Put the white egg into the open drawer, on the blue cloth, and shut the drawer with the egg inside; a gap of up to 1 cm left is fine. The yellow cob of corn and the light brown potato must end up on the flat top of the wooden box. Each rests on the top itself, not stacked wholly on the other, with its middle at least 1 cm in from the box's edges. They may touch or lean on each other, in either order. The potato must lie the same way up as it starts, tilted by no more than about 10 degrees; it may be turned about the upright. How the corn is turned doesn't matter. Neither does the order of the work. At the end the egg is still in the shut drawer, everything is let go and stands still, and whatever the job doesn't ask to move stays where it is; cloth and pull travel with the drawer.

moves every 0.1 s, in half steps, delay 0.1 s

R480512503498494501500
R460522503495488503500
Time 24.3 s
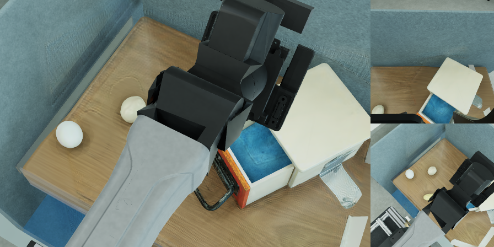C563 R523648341534567566588503452073

R439538503491480504500
R423554501486476506500
R430562496484480506500
R429566494482480505500
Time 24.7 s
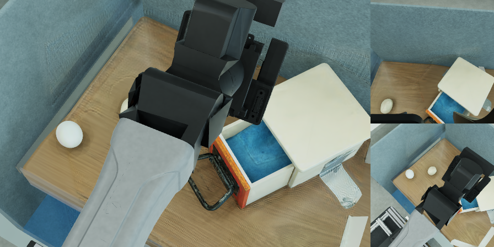C563 R513651343525568569593503463073

R426568491482478505500
R421568492482478505500
R424568490480478505500
R423568492480478503500
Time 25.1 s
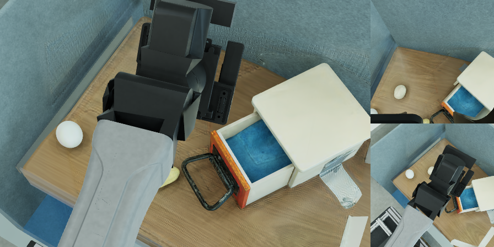C563 R500657344514573567597503476073

R425570493480478503500
R426576491479478502500
R427580493477480502500
R428582491475480499500
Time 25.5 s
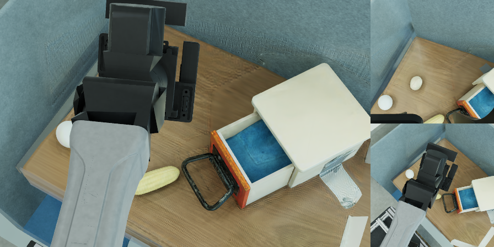C563 R487663345503576565600503491073

R428582491475480499500
R428582490476478497500
R428582490476478497500
R429582486476480495500
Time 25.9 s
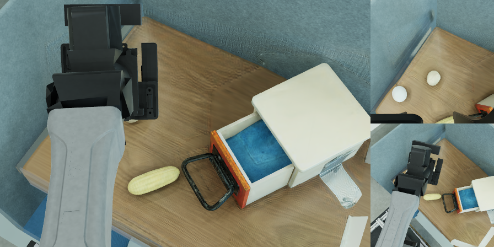C563 R472672346493581558600503507073

R431582486476480495500
R435580485477482493500
R459566484481488494500
R470562487483490495500
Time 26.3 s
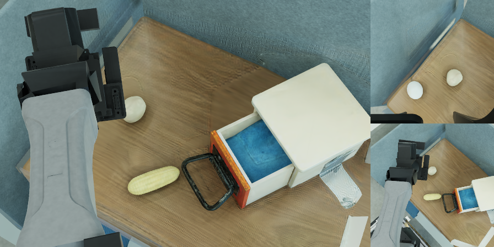C563 R462679346489585551599503517073

R478558491485490494500
R476562489483488493500
R479556488485488494500
R486544490489490495500
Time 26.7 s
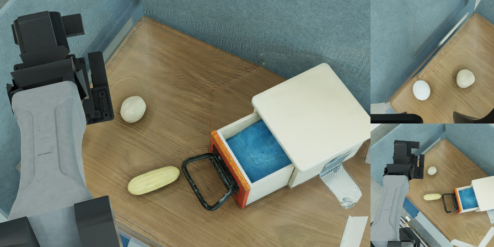C563 R458684347487587548598503521073

R493542490489490495500
R495544488489490495500
R497544489489490495500
R497544489489490495500
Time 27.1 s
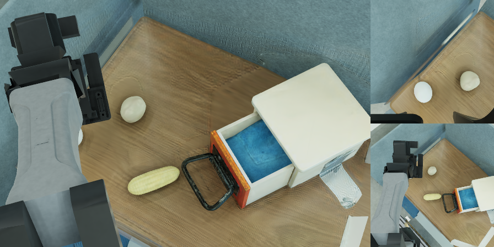C563 R457686348487587547597502523073

R496546486488490497500
R496546484488490497500
R497542480488492497500
R500540479488494497500
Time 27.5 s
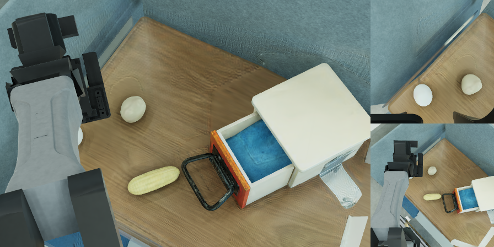C563 R457688349487587547597502525073

R500538477488494497500
R501538475487494496500
R501538475487494496500
R501538475487494496500
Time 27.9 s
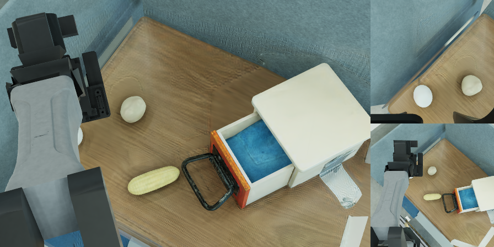C563 R457689349487588546597501525073

R500532477488494497500
R498518485492496498500
R498506493
R499502496
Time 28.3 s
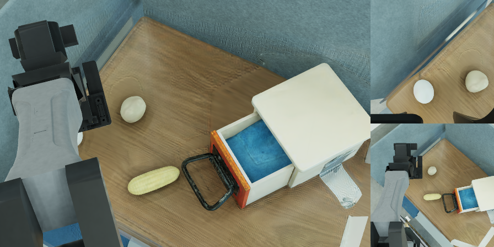C563 R456692347487590542596502527073

R501502496
hold
R493518504
R483536514
R477548521
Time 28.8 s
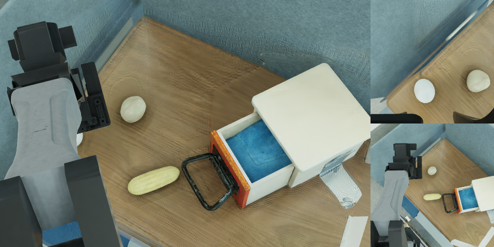C563 R455696348486590541596501529073

R480548519
R484538518
R489530518502506501500
R494518515504506501500
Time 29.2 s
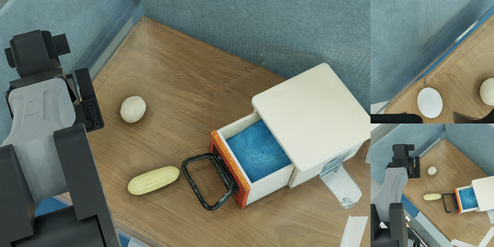C563 R452702350486591540595502530073

R496514513504506501500
R496512513504506501500
R496514515502506501500
R498516514
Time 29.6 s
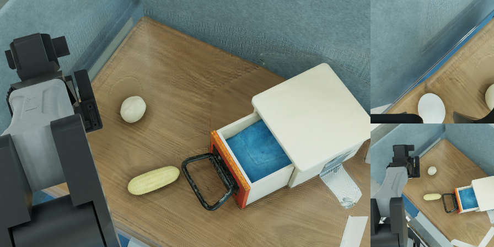C563 R451705351485590540595502530073

R497514516502506501500
R496508520506506502500
R497504518506506502500
R498500514504506501500
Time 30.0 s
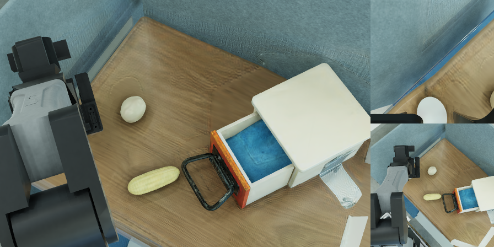C563 R450708352485591540595502530073

R499500510504506501500
R499498512504504501500
R499496512504504501500
R499496510504504501500
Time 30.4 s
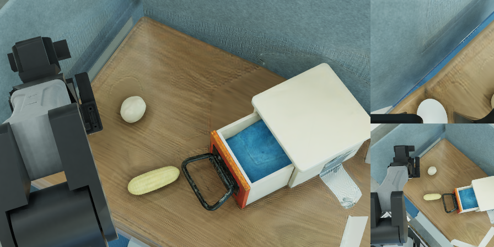C563 R450708352485591540595502530073

R499496510504506499500
R499496510
R500496508
R502496507
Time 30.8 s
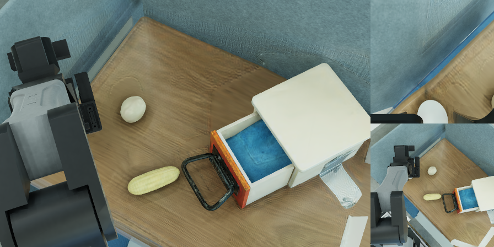C563 R450708352486590541596502528073

R502496507
R500496506
R498496506
R499496504
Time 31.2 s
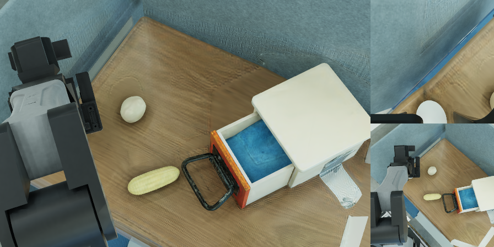C563 R451708353487590541596502527073

R499496504
R499496504
R497496503
R497496503
R499496504
R499496504
R499496504
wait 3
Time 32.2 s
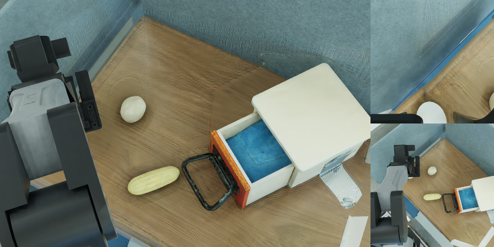C563 R450708353487590542596501527073

hold
R500500500499500502460
R500500500499500502460
R501500498499500502460
R500500500500500500460
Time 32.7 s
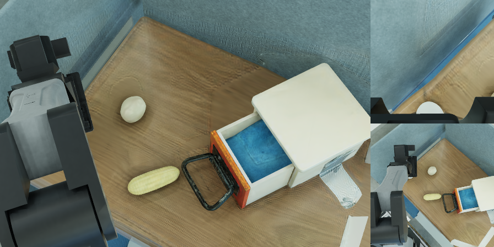C563 R450708353487590542596502527041

R500500500500500500460
R500500500500500500460
R500488500
R501476498
R506460500500508500490
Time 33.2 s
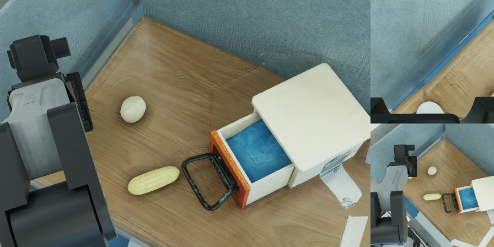C563 R450707353487590541596501527041

R515448500502516501490
R526434503506526502490
R536424506510536503490
R557422504510544501490
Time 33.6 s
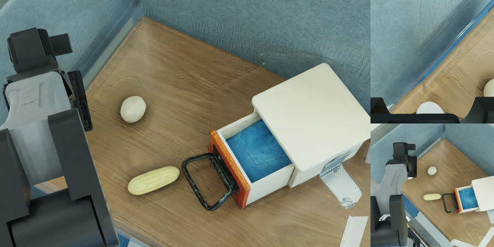C563 R452701351490591539598502519041

R575424501508550500490
R585432500507548498490
R588438498509546498490
R573448498509536498490
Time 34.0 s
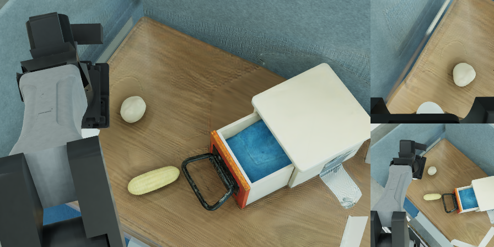C563 R464692350500591541600502495041

R573454494507534498490
R578458491505532497490
R582458490507532498490
R588458492507532498490
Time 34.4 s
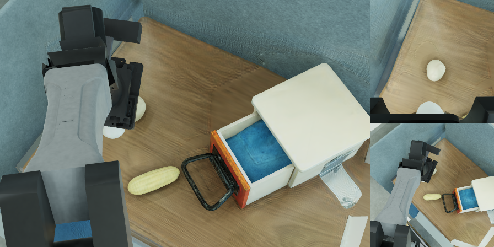C563 R476688349508591540598501478041

R589460488507530498490
R585464487505528497490
R585466487505530497490
R585466487505532497490
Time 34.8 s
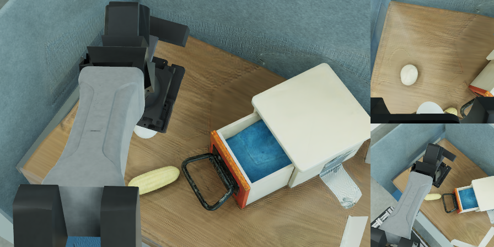C563 R490685347514591539593502463041

R577466487505530497490
R579466485505530497490
R581466486505532497490
R577466487506530495490
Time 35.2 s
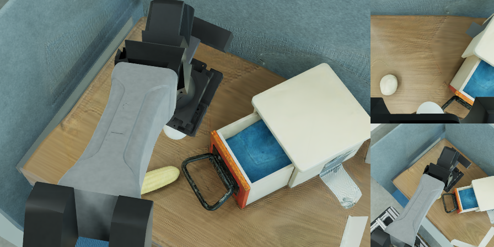C563 R503682345521591536585502447041

R579468485504530495490
R582472482503532497490
R578476483501530496490
R576488482499532498490
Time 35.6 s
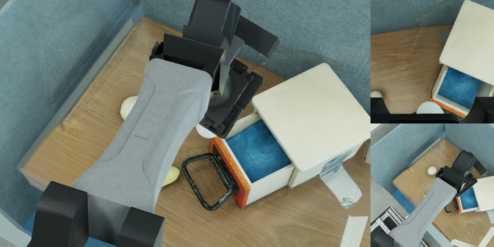C563 R517677344528589535574503433041

R570498483496530499490
R566504482496528499490
R551504483496522499490
R537510488498522499490
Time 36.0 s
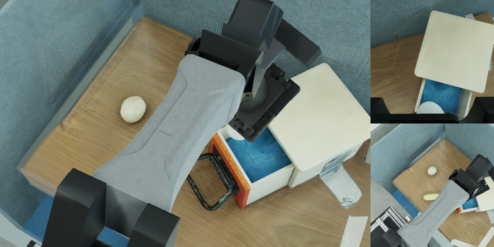C563 R526677342532590530564502424041

R530514490498522499490
R528518489498522499490
R523514492499518498490
R516516494499514498490
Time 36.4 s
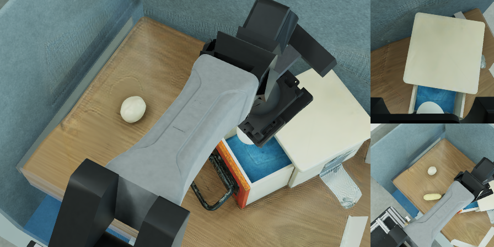C563 R529679341534590527558502419041

R510520493497512497490
R509526490496510499490
R506530487496510501490
R503536484494510500490
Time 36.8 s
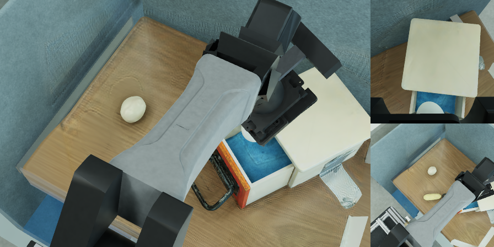C563 R530679343537588528555504417041

R500536479491508502490
R500532477491506502490
R500526479491504502490
R499524481491504502490
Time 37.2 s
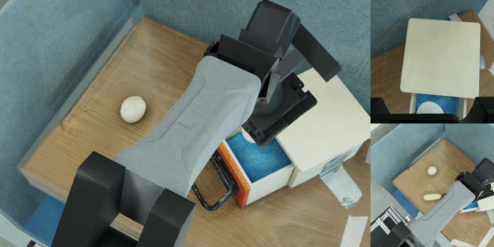C563 R530680343537589527554504416041

R499522481491504502490
R499522481491504502490
R499520481494504500490
R499514487
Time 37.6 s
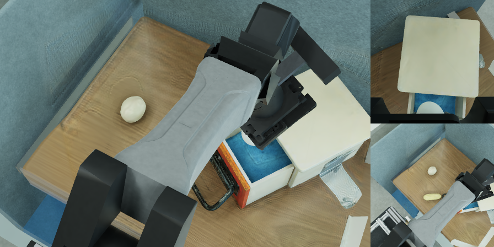C563 R530682341537590525553502415041

R502506494
hold
R502498501
R502498501
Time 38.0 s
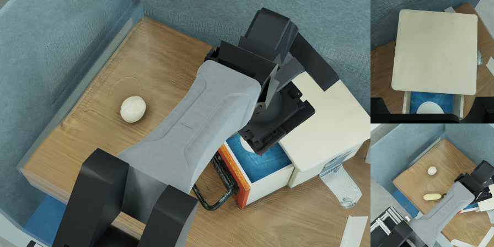C563 R530683340537590523552501414041

hold
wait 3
R499518498
R500534494
R498532491
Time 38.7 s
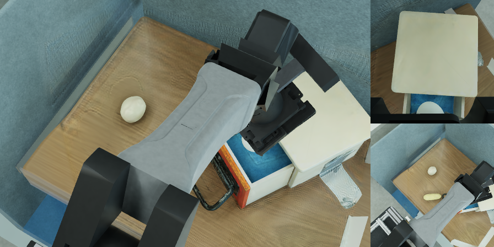C563 R531686340538589524552501414041

R498530491
R501526498
R497530497
R497528495
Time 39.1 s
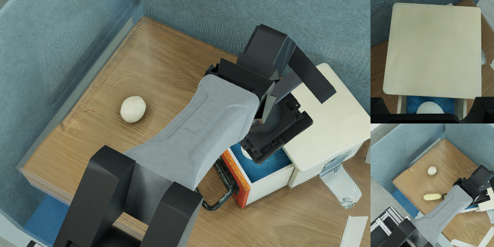C563 R531691339539589525551502414041

R497524497
R497522497
R498522499
R498524499
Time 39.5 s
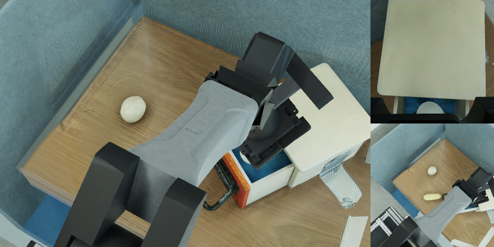C563 R531693339539589525551502414041

R496524499
R497518497
R497510497
R498506499
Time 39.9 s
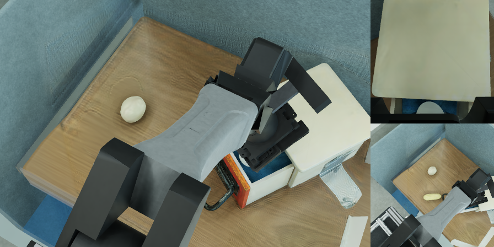C563 R531695339538589524551501414041

R498506499
R498506499
R498506499
R498506499
R498504499
hold
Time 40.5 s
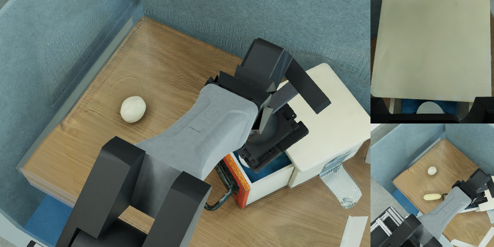C563 R531696339538589524551501414041

hold
hold
hold
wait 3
R499498502499498502515
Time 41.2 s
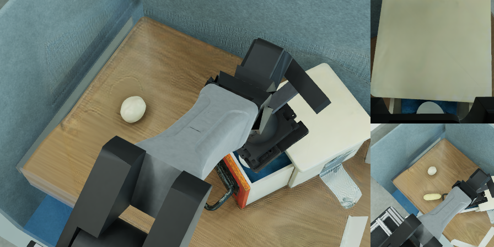C563 R531696339538589524552501414041

R498496501499498502515
R498488501499500502515
R498478501
R497460503503500497500
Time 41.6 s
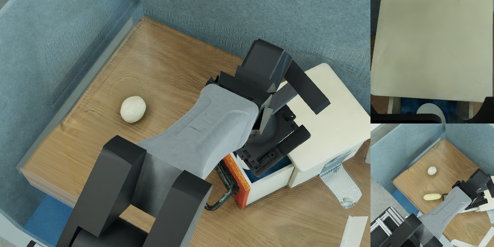C563 R530697338536591522552500415057

R500440508508500494500
R497420512518502480500
R492402512525502470500
R480410498530504461500
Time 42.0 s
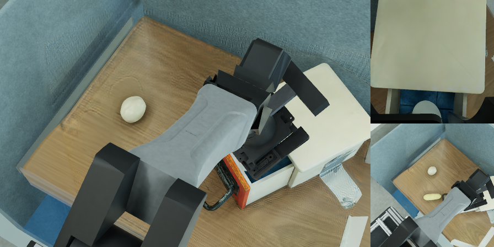C563 R528689337542586527553501415056

R467436486529506458500
R455464470525508457500
R452476465525512457500
R458488465527514456500
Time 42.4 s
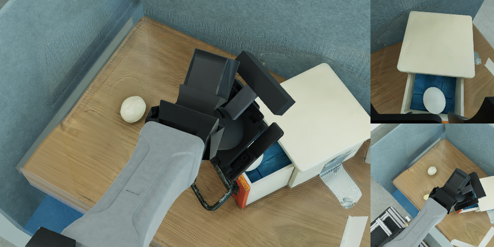C563 R520685334556573538556501417056

R468496468529516456500
R484518470527518456500
R493536473527518456500
R527536487521516462500
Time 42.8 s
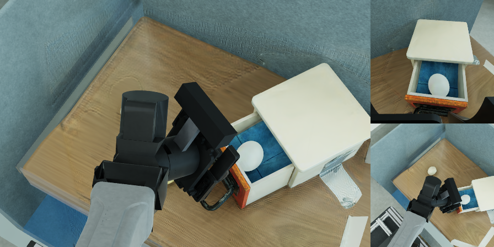C563 R513691333572549550555505416056

R556534500510516472500
R548518499499510481500
R555508505491506489500
R565498521494504492500
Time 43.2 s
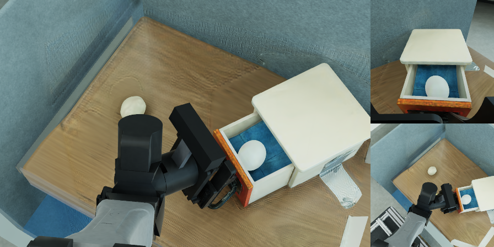C563 R521695335578540548551504414056

R569496528495504494500
R560490536
R552486538
R545482540
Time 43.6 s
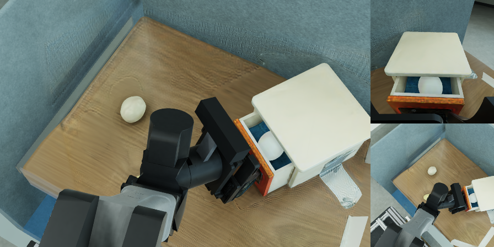C563 R530697337579541545549501413056

R539484536
R527484531
R521484527
R519484526
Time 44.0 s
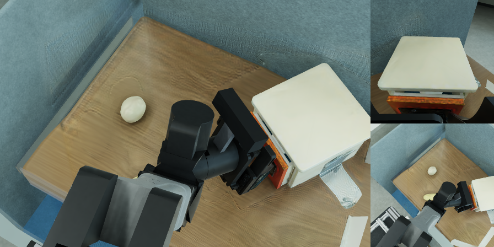C563 R534697340579541545549501413056

R521484527
R521484527
R521484527
R521484527
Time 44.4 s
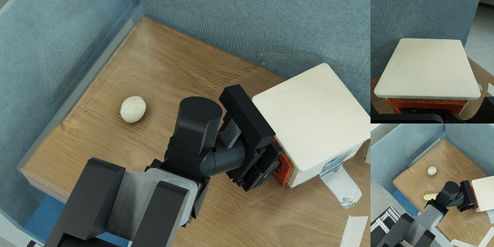C563 R537697341579541545549500413056

R517484526
R512484522
R508484521
R507484519
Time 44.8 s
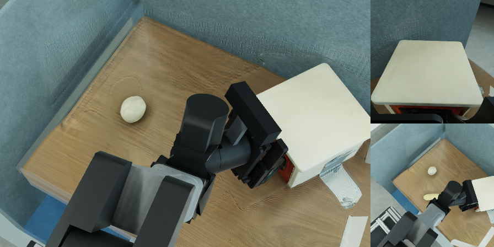C563 R538697342579541545549500413056

R507484519
R507484519
R507484519
R506484516
R504486516
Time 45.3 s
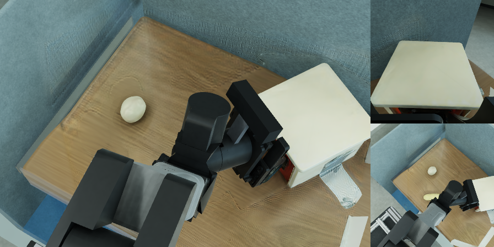C563 R539696343579541545549500413056

R502486513
R502486513
R493478508
R484470504
R470460495500500506500
R457452490499502512500
R441440495506506514500
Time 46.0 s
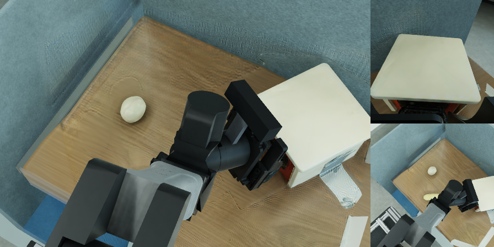C563 R535697339576550541551493414056

R432434499510510515500
R444444500513512512500
R443452502515516513500
R435460496513516514500
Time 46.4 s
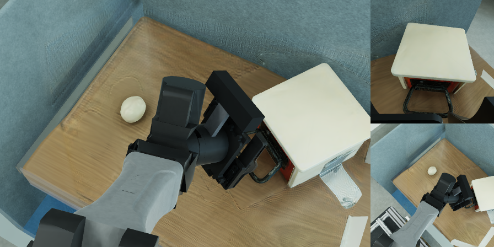C563 R524692337571559538551493414056

R428462496513516514500
R427458500515518515500
R424460503514520517500
R427462506516520517500
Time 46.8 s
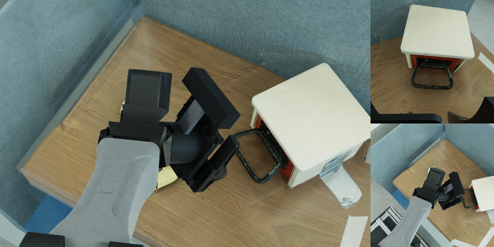C563 R509690332565570529548491413056

R425466507515520519500
R422474502513520520500
R420482502510518522500
R414488502510516524500
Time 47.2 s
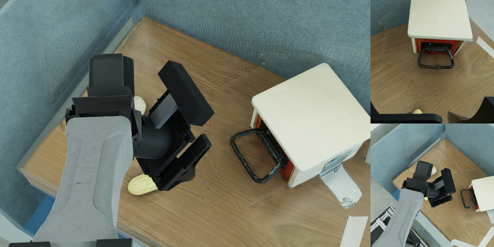C563 R497686330560576524544493411056

R414490502507516525500
R418492501507514525500
R438494505509514519500
R447502503507512519500
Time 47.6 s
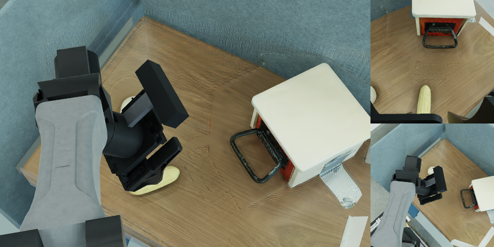C563 R487686329554582520541496409056

R456508502503512518500
R459510498501510519500
R465508500501508517500
R475506501502506513500
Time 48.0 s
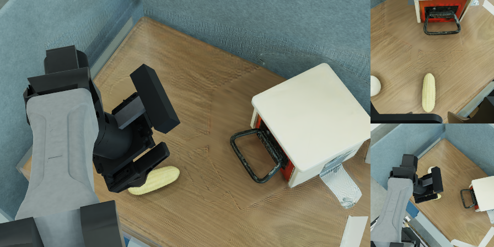C563 R482688329547586517537498407056

R483508501502504509500
R489512503502504507500
R494514505503504505500
R497518503503504505500
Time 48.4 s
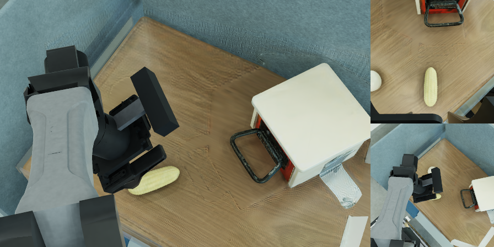C563 R480689329544588517537499407056

R499516498
R501514490
R504512487
R504512487
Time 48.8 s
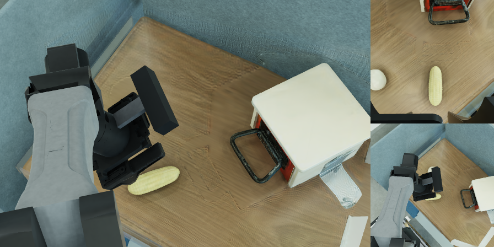C563 R479690331542589518537501407056

R504512487
R504512487
R505508491
hold
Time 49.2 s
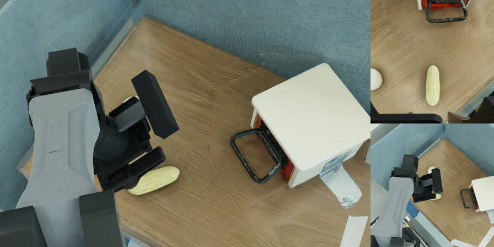C563 R479692329542589516537499407056

hold
hold
hold
R502496501
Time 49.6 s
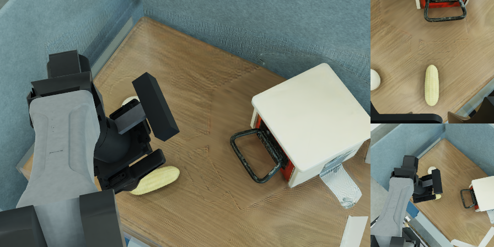C563 R479692329542589516536500407056

R502496501
R502496501
R502496501
R502496501
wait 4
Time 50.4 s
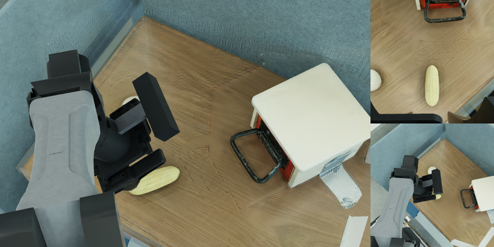C563 R480691329543589517536500407056

hold
R512518503
R524536509
R533552508
R533556501492496500500
R526556495488494499500
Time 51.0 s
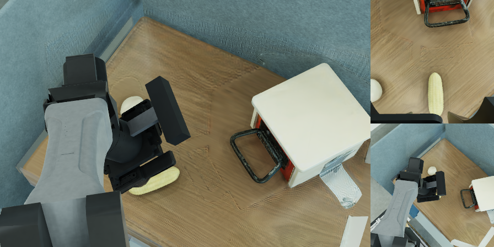C563 R485698332543588520532505406056

R521550493485492500500
R510536493487492501500
R506532493489492501500
R504532495491492502500
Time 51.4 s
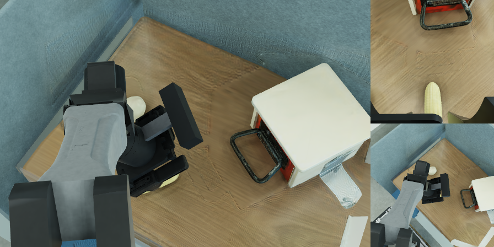C563 R488701333544588519533503406056

R504534495491494502500
R502532492491494504500
R502532494491494504500
R501530496491494504500
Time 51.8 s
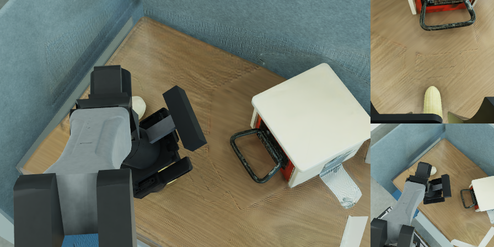C563 R490704333544588519534504406056

R500530494491494504500
R496526493491496504500
R494522492491496504500
R493518494491496504500
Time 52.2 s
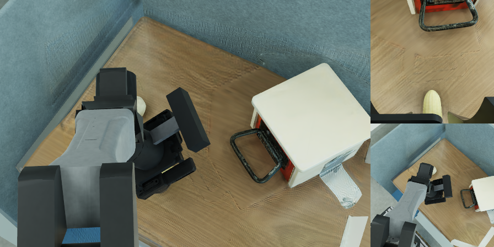C563 R491706333544588518534502406056

R493516494493496504500
R493514496493496504500
R493514496493496504500
R492512498494496505500
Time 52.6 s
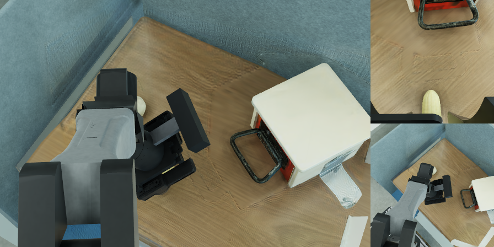C563 R491707332544588516534500406056

R494506500
hold
hold
hold
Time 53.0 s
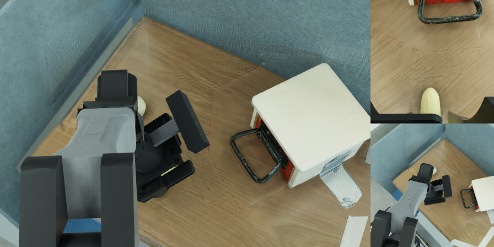C563 R490708332542589516536499407056

hold
R501498502
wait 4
R499498502501500498460
R499498502501500498460
R501498502501500498460
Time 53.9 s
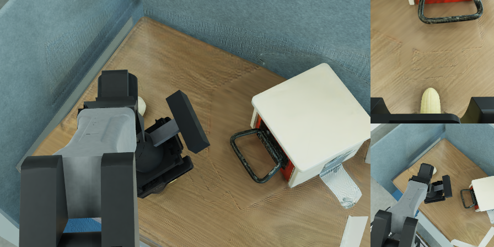C563 R490708332542589516536500407026

R501498502501500498474
R499498502501500498474
R499498502501500498474
R501486502
R502472501
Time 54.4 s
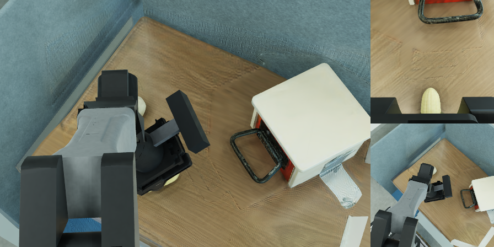C563 R490708332542590515536499407026

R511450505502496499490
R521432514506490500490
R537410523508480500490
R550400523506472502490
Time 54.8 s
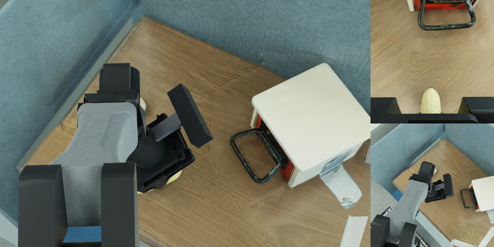C563 R494699333542589517539499408021

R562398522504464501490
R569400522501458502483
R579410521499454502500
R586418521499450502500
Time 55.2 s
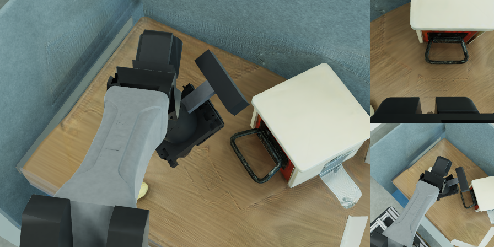C563 R508684337539589524551501414000

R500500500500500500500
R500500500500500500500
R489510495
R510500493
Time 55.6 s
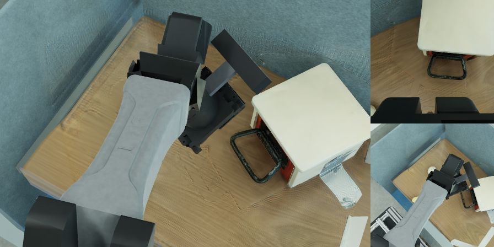C563 R510683338539589525553501415000

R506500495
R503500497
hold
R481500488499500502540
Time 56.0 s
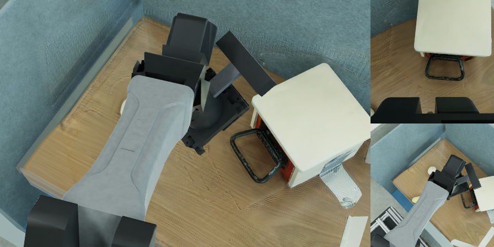C563 R510683338539589525553501415000

R457502481499500502540
R432502470499502502540
R416504461499504502526
R428504462502508501509
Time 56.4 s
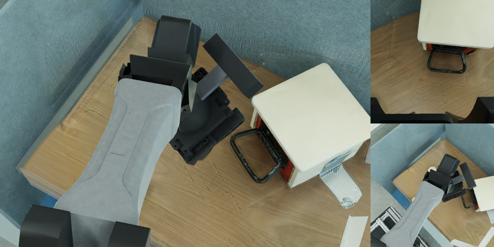C563 R502683335537590524555500416052

R431504463502512499505
R428506460502512499500
R422506459502512499500
R448504470504512499500
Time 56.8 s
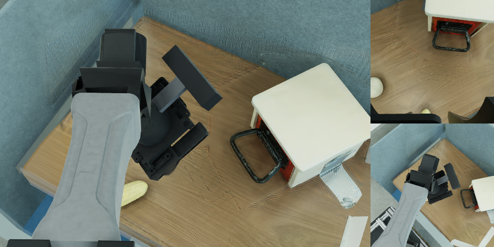C563 R489683330538590523555498416057

R450504471506514500500
R441504466504512499500
R428506460502510501500
R450506473504512499500
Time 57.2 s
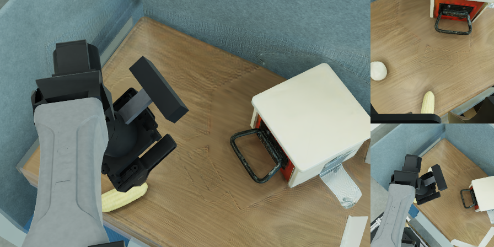C563 R479684326538590522554498416057

R459510478506514500500
R463516477504512499500
R464520475502510499500
R470522475501510498500
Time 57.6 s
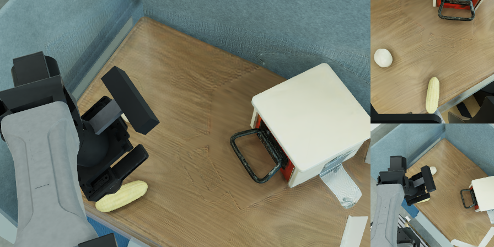C563 R471684324538589524552501414057

R483520479499508498500
R495524482497508497500
R503528484497506497500
R503532484495504496500
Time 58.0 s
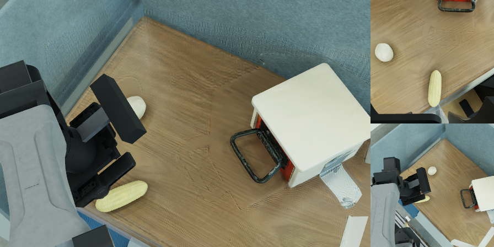C563 R469686323538589523549501413057

R501532488
R499530489
R499530489
R499526487
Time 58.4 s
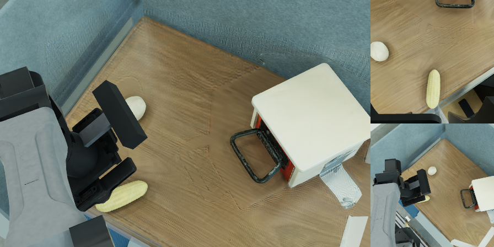C563 R469689323539589522548501412057

R501520488
R501514488
R501512490
R501512490
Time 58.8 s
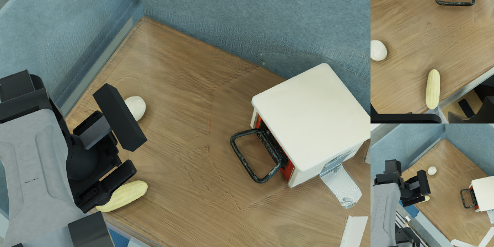C563 R469690322539589522548501412057

R501512490
R500510492
R501506496
hold
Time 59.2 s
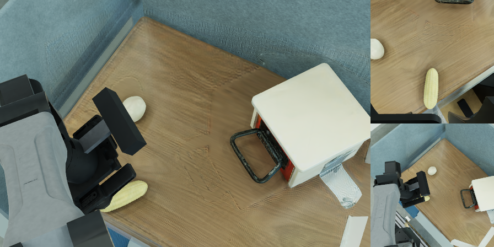C563 R469691321540589521548499412057

hold
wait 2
R507520504500504500500
R514538508502506501500
R522552509498510499500
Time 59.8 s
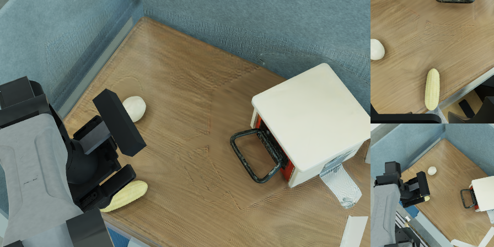C563 R468694322539589523548502412057

R527550506497510497500
R527544506499510498500
R524534505498508499500
R518520501
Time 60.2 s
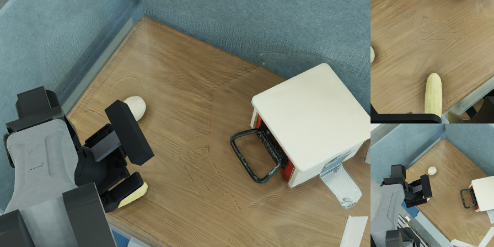C563 R471703324541589521543501410057

R516516503
R514514502
R516516503
R515516500
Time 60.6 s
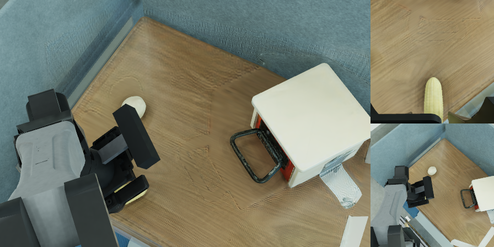C563 R473706325541589521541502409057

R515516500
R515516500
R513514499
R511508499
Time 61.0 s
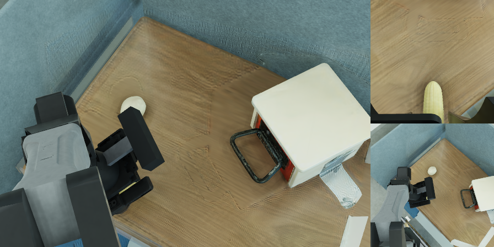C563 R474708325541589520542501409057

R507502498
R506500500
R506500500
R506500500
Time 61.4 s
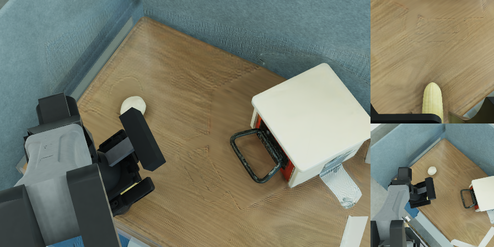C563 R475708325542589520542501409057

hold
hold
hold
hold
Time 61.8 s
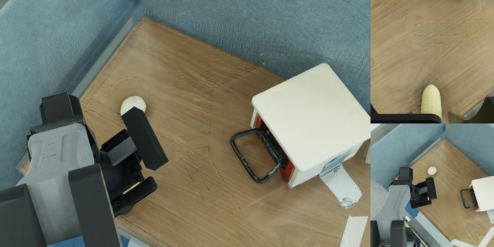C563 R476708325542589519542500409057

hold
R498500501500500500460
R498500501500500500460
R498500501500500500460
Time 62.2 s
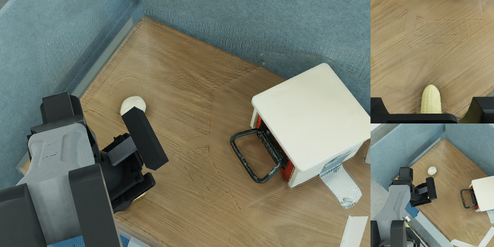C563 R476709325542589519542500409027

R498498499500500500473
R498498501500500500474
R498498501500500500474
hold
R498486501
R499472502
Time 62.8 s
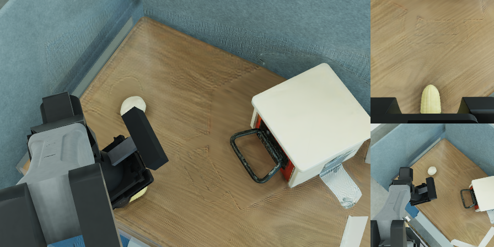C563 R476709324542589519542499409026

R508450509504494501490
R515430521508488502490
R535414529510478503490
R553406534508472502490
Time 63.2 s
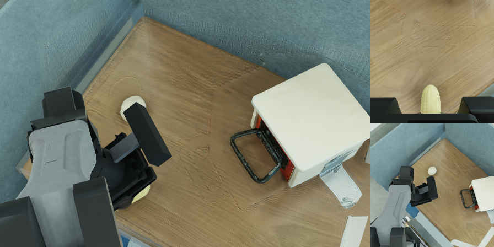C563 R480700325541589519546499411026

R575406536506466502490
R588408536502460501490
R585424531501460498490
R578436527501460498490
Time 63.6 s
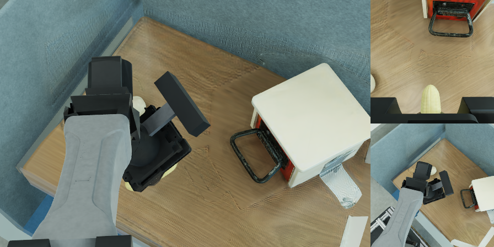C563 R493689329537590524554500416026

R568446524501462498490
R571450529504466499490
R573452536507468498490
R573458534504470499490
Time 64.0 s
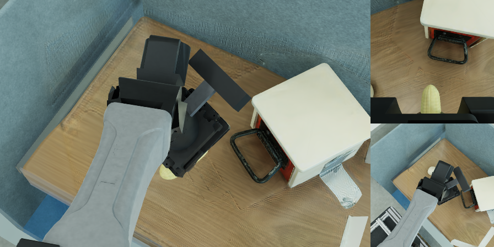C563 R505683332533590528564501423026

R574466532502470499490
R578468533502472499490
R577470535503472497490
R579470535505472497490
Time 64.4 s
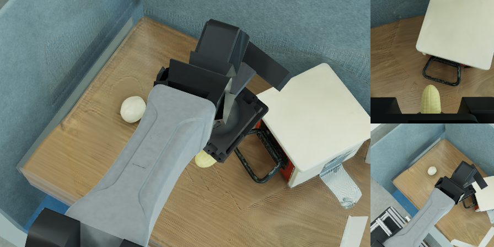C563 R518680336530591530570501429026

R582472534505472497490
R580472534505474497490
R580472534505474497490
R580472532503472497490
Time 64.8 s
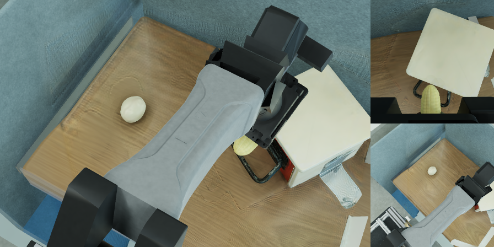C563 R531678340526590534577502436026

R579474529503474497490
R581478528503474497490
R583480528503474497490
R581480528503476497490
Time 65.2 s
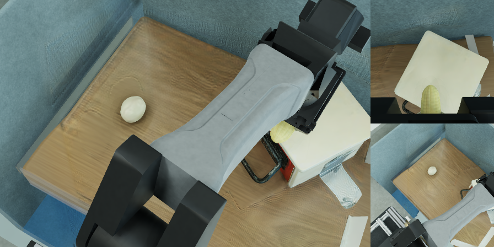C563 R545676344522591536583503444026

R580490527503474497490
R574498526504474495490
R564502523503476497490
R540500514503482497490
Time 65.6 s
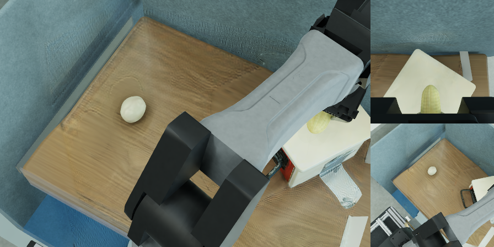C563 R557677348517591539588503453026

R528506512503482497490
R522510511503484497490
R526514512503484497490
R527514508504488495490
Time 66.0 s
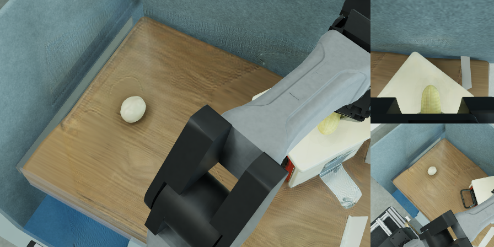C563 R559680349513591539591504460026

R526506510504490495490
R519504507504492495490
R515506506504494495490
R513510506504496495490
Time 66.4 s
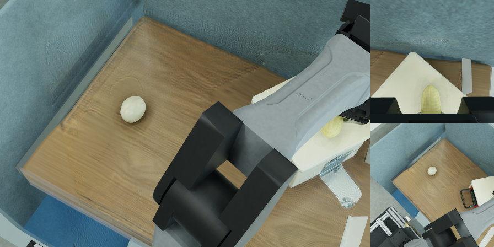C563 R561681350513590542593503464026

R510516501
R504520495
R502520492
R502516492
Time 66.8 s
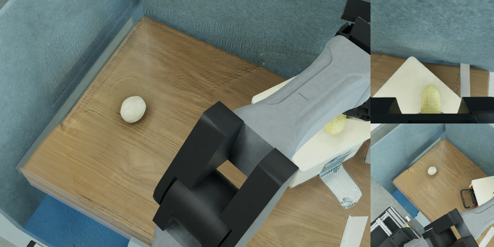C563 R562682351514589543593502464026

R502514492
R502514492
R502512492
R502510494
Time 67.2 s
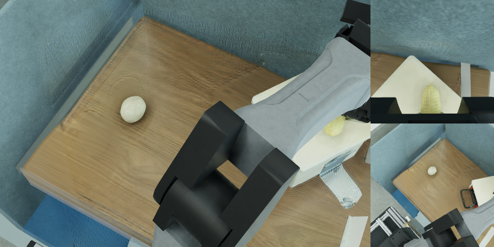C563 R562683350514590542593503464026

R503506497
R501506496
R501506496
R501506496
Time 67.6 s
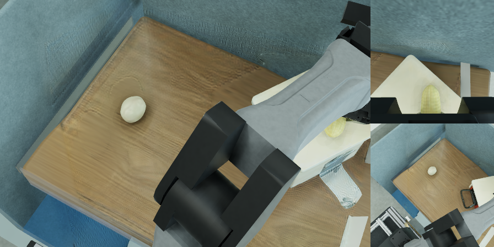C563 R562683350514589543594503465026

R499506498
R501506496
R501504498
R499502496498500501536
R499500496498500501536
R499492496498500501532
R497478495500500500511
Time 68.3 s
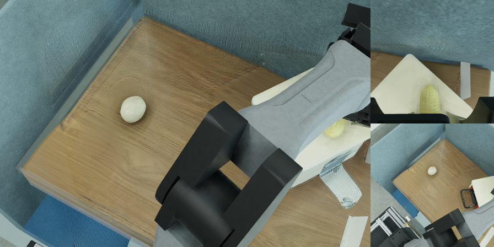C563 R562684350513590542594503465063

R495456494
R492438491
R475416493
R463394498508500494500
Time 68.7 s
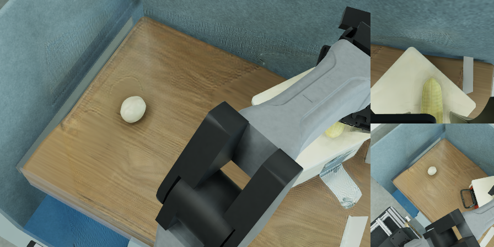C563 R558684346508593537594506465062

R443390509512498489500
R432390518517500486500
R415408519514498487500
R408440517510500493500
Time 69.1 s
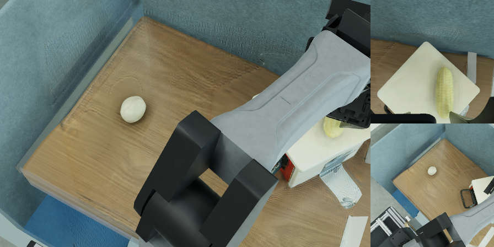C563 R548674346509591540595505468062

R410462516508502494500
R413470514508504494500
R412470516508506494500
R412470516510506495500
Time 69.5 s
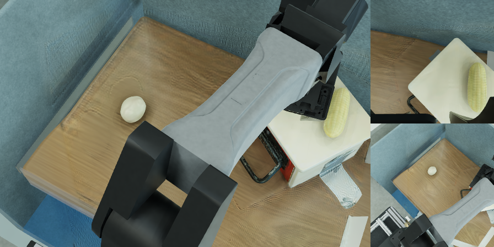C563 R535676348508592539595504470062

R416472517510506495500
R416478517510506495500
R416480517510506495500
R416482517510506495500
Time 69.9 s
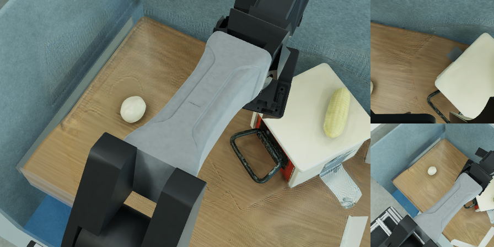C563 R521679350508592538596503471062

R416480517512508495500
R416482517512508495500
R416482517511508497500
R417482520511508497500
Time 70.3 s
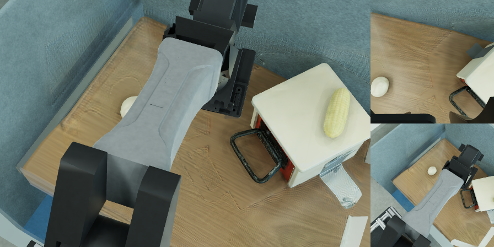C563 R507682351509592538596502472062

R417482520511508497500
R417482520513508498500
R417482520513508498500
R417484520513508499500
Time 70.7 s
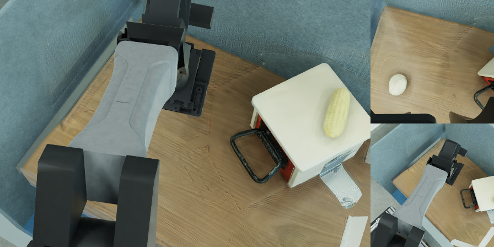C563 R493686353510592538596501473062

R419486520513508499500
R445482517511508499500
R454492516508508500500
R460500517508508500500
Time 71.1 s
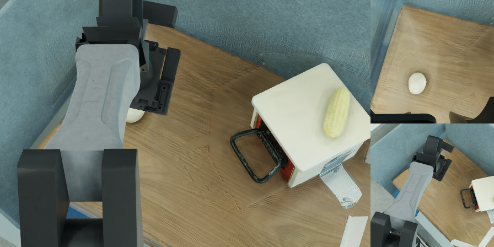C563 R483687356511591540596501473062

R457508519506506500500
R459508513504504501500
R471500513506504502500
R480498513506504500500
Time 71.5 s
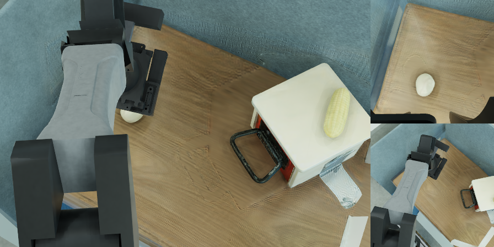C563 R478690357511591540596500472062

R486500513506504500500
R486502513506502500500
R486504511
R485502510
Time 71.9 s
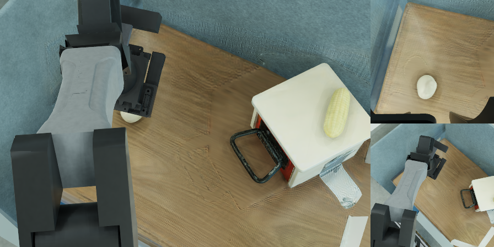C563 R478693358512590541596500472062

R485502510
R485498510
R486492511
R486488511
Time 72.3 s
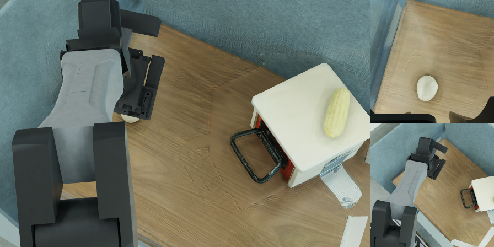C563 R478695358512591540596500472062

R486486511506502502500
R487484509
R487484509
R489484509
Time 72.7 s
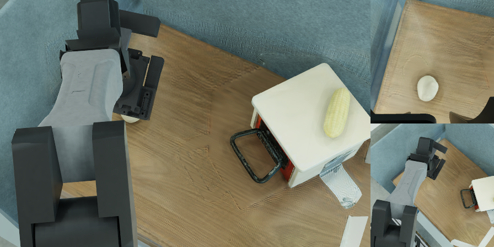C563 R477695358512591541596500471061

R493484508
R497486510
R497486510
R498486508
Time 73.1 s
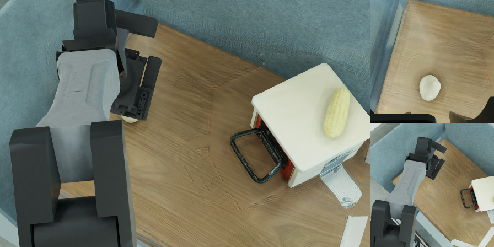C563 R476695358512590541596500471061

R499486510
R500486508
R500488506
R499492502
R499494502
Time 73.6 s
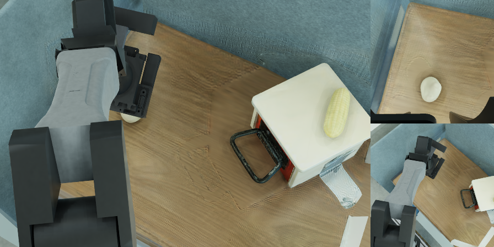C563 R476694359512590542596501471061

R499494502
R500494500
R500496500
hold
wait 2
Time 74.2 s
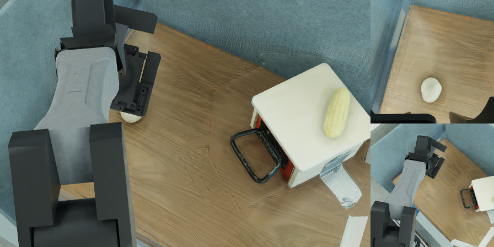C563 R476693359512590543596501471061

hold
R504518509500500500510
R507534521500500500510
R509552528498500499505
R510568522492498500500
R511570514490498499500
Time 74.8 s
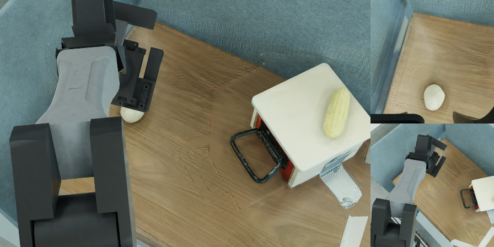C563 R475696363512588546596502471071

R513560512492498500500
R512544508494498500500
R511542505494498500500
R508542507494498500500
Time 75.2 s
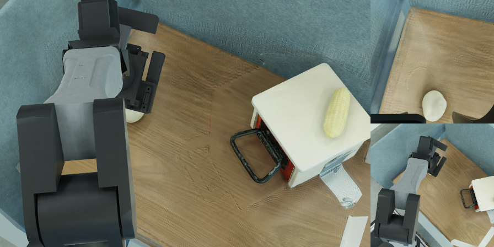C563 R476700365512588545596502471071

R508544507494498500500
R510546503491498502500
R511544505491498502500
R508542507493498502500
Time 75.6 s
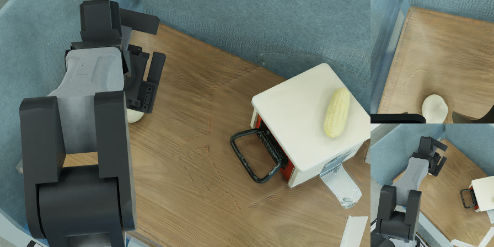C563 R477704367512589545596501471071

R507538504494498500500
R506532500494498500500
R507530498494498500500
R504528499493498502500
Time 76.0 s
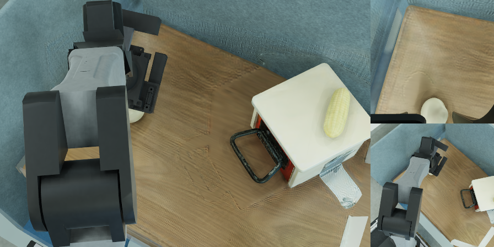C563 R477704368513589545596501471071

R505530497493498502500
R506524495
R503514497
R501506498
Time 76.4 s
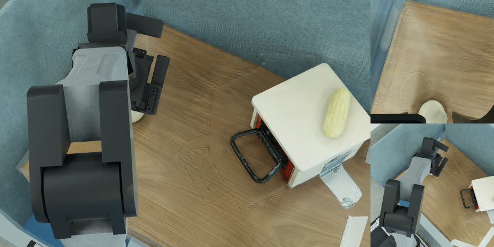C563 R478707368512590543596501471071

R499504498
hold
hold
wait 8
R501502498500500500460
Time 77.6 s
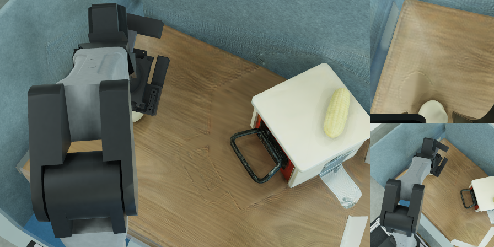C563 R478708368512590543596501472071

R501502498500500500460
R501502498500500500460
R501504496498500499461
R501504496498500499463
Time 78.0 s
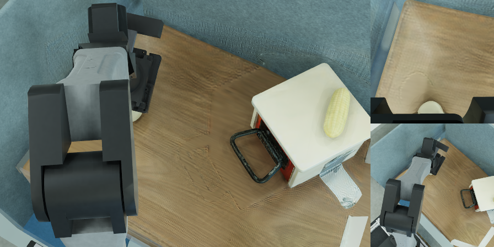C563 R478708368512590543596501472038

R501502496500500500463
R501502496500500500463
R501490496
R502478494
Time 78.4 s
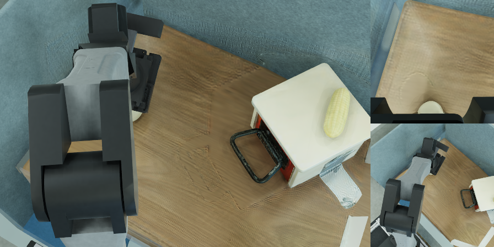C563 R478708368512589543596501472038

R512456493498506499490
R523434494500512500490
R545408503506520500490
R561384518516526501490
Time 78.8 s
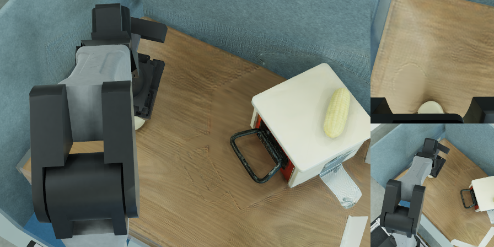C563 R482705362514593533594498467038

R583372524521528500490
R595376517521528498490
R593396510518524497490
R586412504513520498490
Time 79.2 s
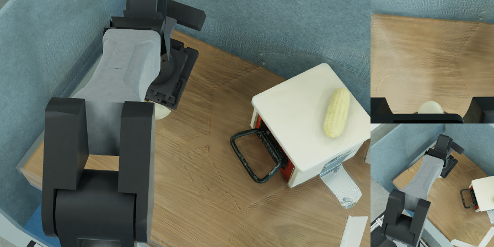C563 R498692362519592534588500452038

R574420505513514498490
R574424505513512498490
R576422505514510496490
R574424505514508496490
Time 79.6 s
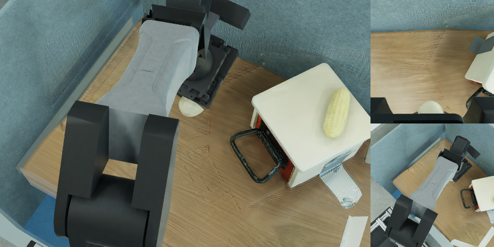C563 R509688360522592532583499444038

R576426503514508496490
R577428499511510497490
R575432501511510497490
R577438501512510495490
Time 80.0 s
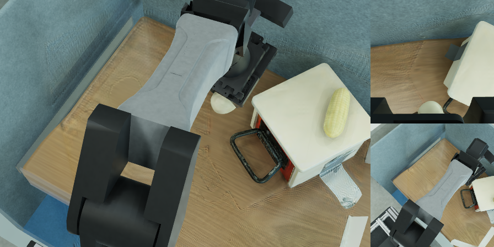C563 R524680358526591532577500437038

R577450499509508496490
R576458497505508497490
R576472497502510499490
R570482497502512499490
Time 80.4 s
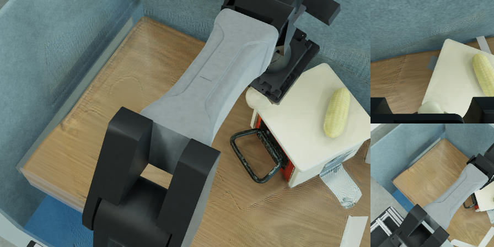C563 R537677356529590531572501431038

R561486499504512499490
R537484502505506497490
R524492505505506497490
R519500507505506497490
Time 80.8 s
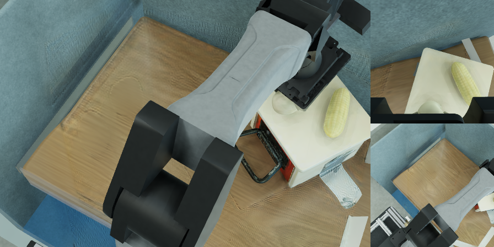C563 R543677355531590530569501427038

R521506508503508497490
R520512504502510499490
R514512502502510501490
R508510500502508501490
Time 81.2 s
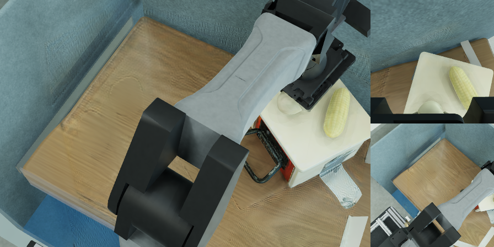C563 R546679356532590530567502425038

R502514499500508500490
R501518498500506500490
R499522498498506499490
R499518498
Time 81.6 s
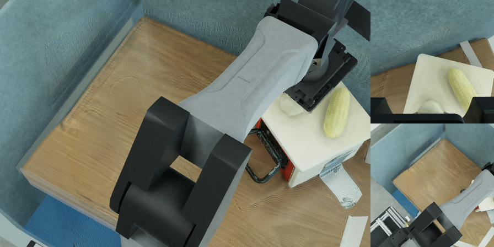C563 R546682356532590531566502425038

R501512496
R501506498
R501504498
R501504498
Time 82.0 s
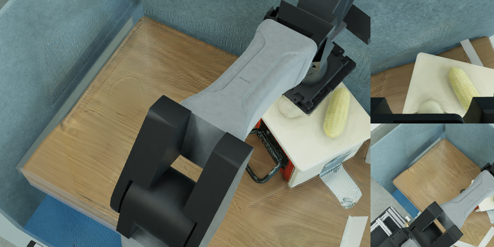C563 R546682356532590530565502424038

R501504498
R501504498
R501504498
R499504498
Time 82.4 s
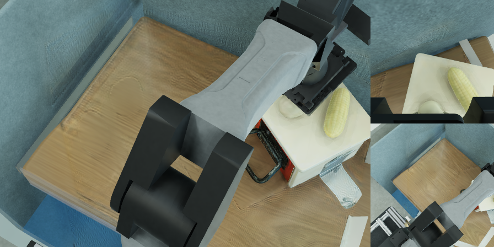C563 R547682356533590530564502423038

R499504498
R499504498
R501502496
R501502496
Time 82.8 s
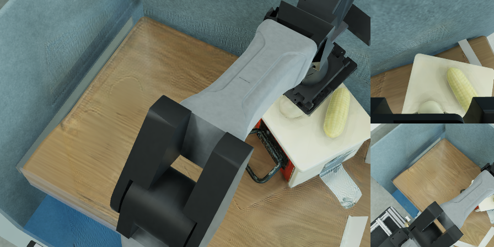C563 R547682355533590529563502423038

R499502498
R499502498
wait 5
R499500498499500502535
R499498498499500502535
R496492499499500502533
R497480503502498501512
R496460505
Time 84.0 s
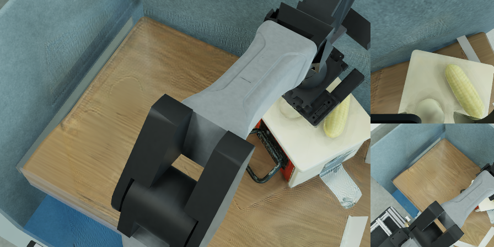C563 R546684354532591526563500422074

R496446505507498498500
R494420507512498495500
R493396508514498494500
R486368504519500491500
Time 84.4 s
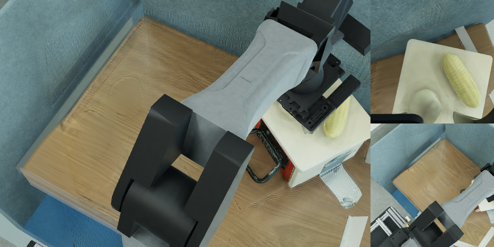C563 R543682349528594519563497422073

R480346503524500488500
R476350503525500486500
R477366508525500486500
R486400513524500490500
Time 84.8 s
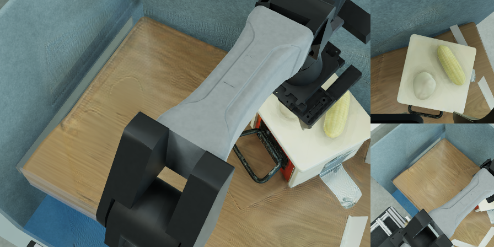C563 R539669346530593521564497423073

R494426515521500493500
R499438516519500493500
R499440518519500493500
R501440519521500493500
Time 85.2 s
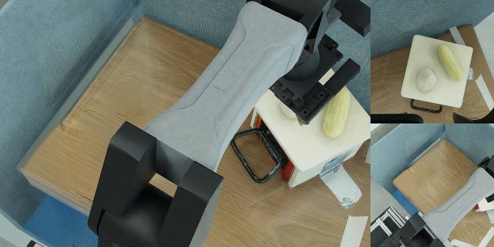C563 R539667346531593522564497423073

R501440519521500493500
R497446516518500495500
R496462513513500498500
R495484509506500500500
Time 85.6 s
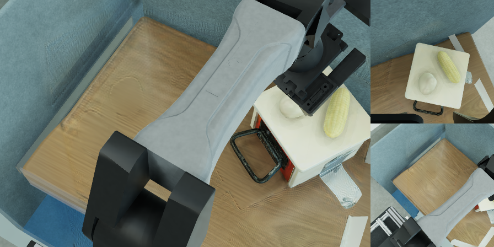C563 R540660347535589528563500422073

R494502505
R496508501
R498508499
R498506499
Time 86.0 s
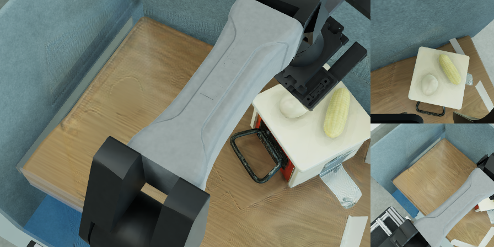C563 R539659348534589529563501422073

R499506498
R501506498
R500506500
R500506500
R500506500
R500506500
R500506500
R500506500
R500506500
R500506500
R500506500
R500504500
R500504500
R500504500
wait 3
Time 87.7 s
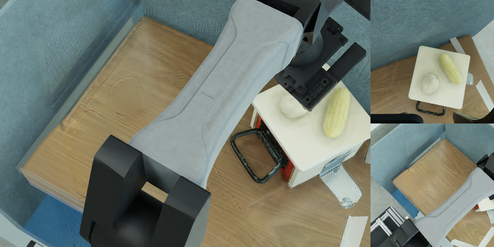C563 R539660348534590529563501422073

hold
hold
hold
hold
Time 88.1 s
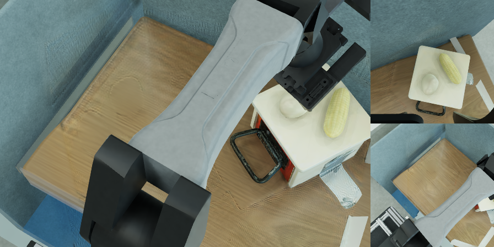C563 R539660348534590529563501422073

hold
hold
hold
hold
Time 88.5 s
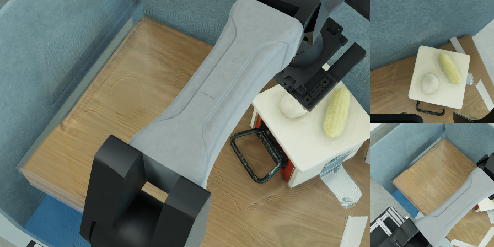C563 R539660348534590529563501422073

done
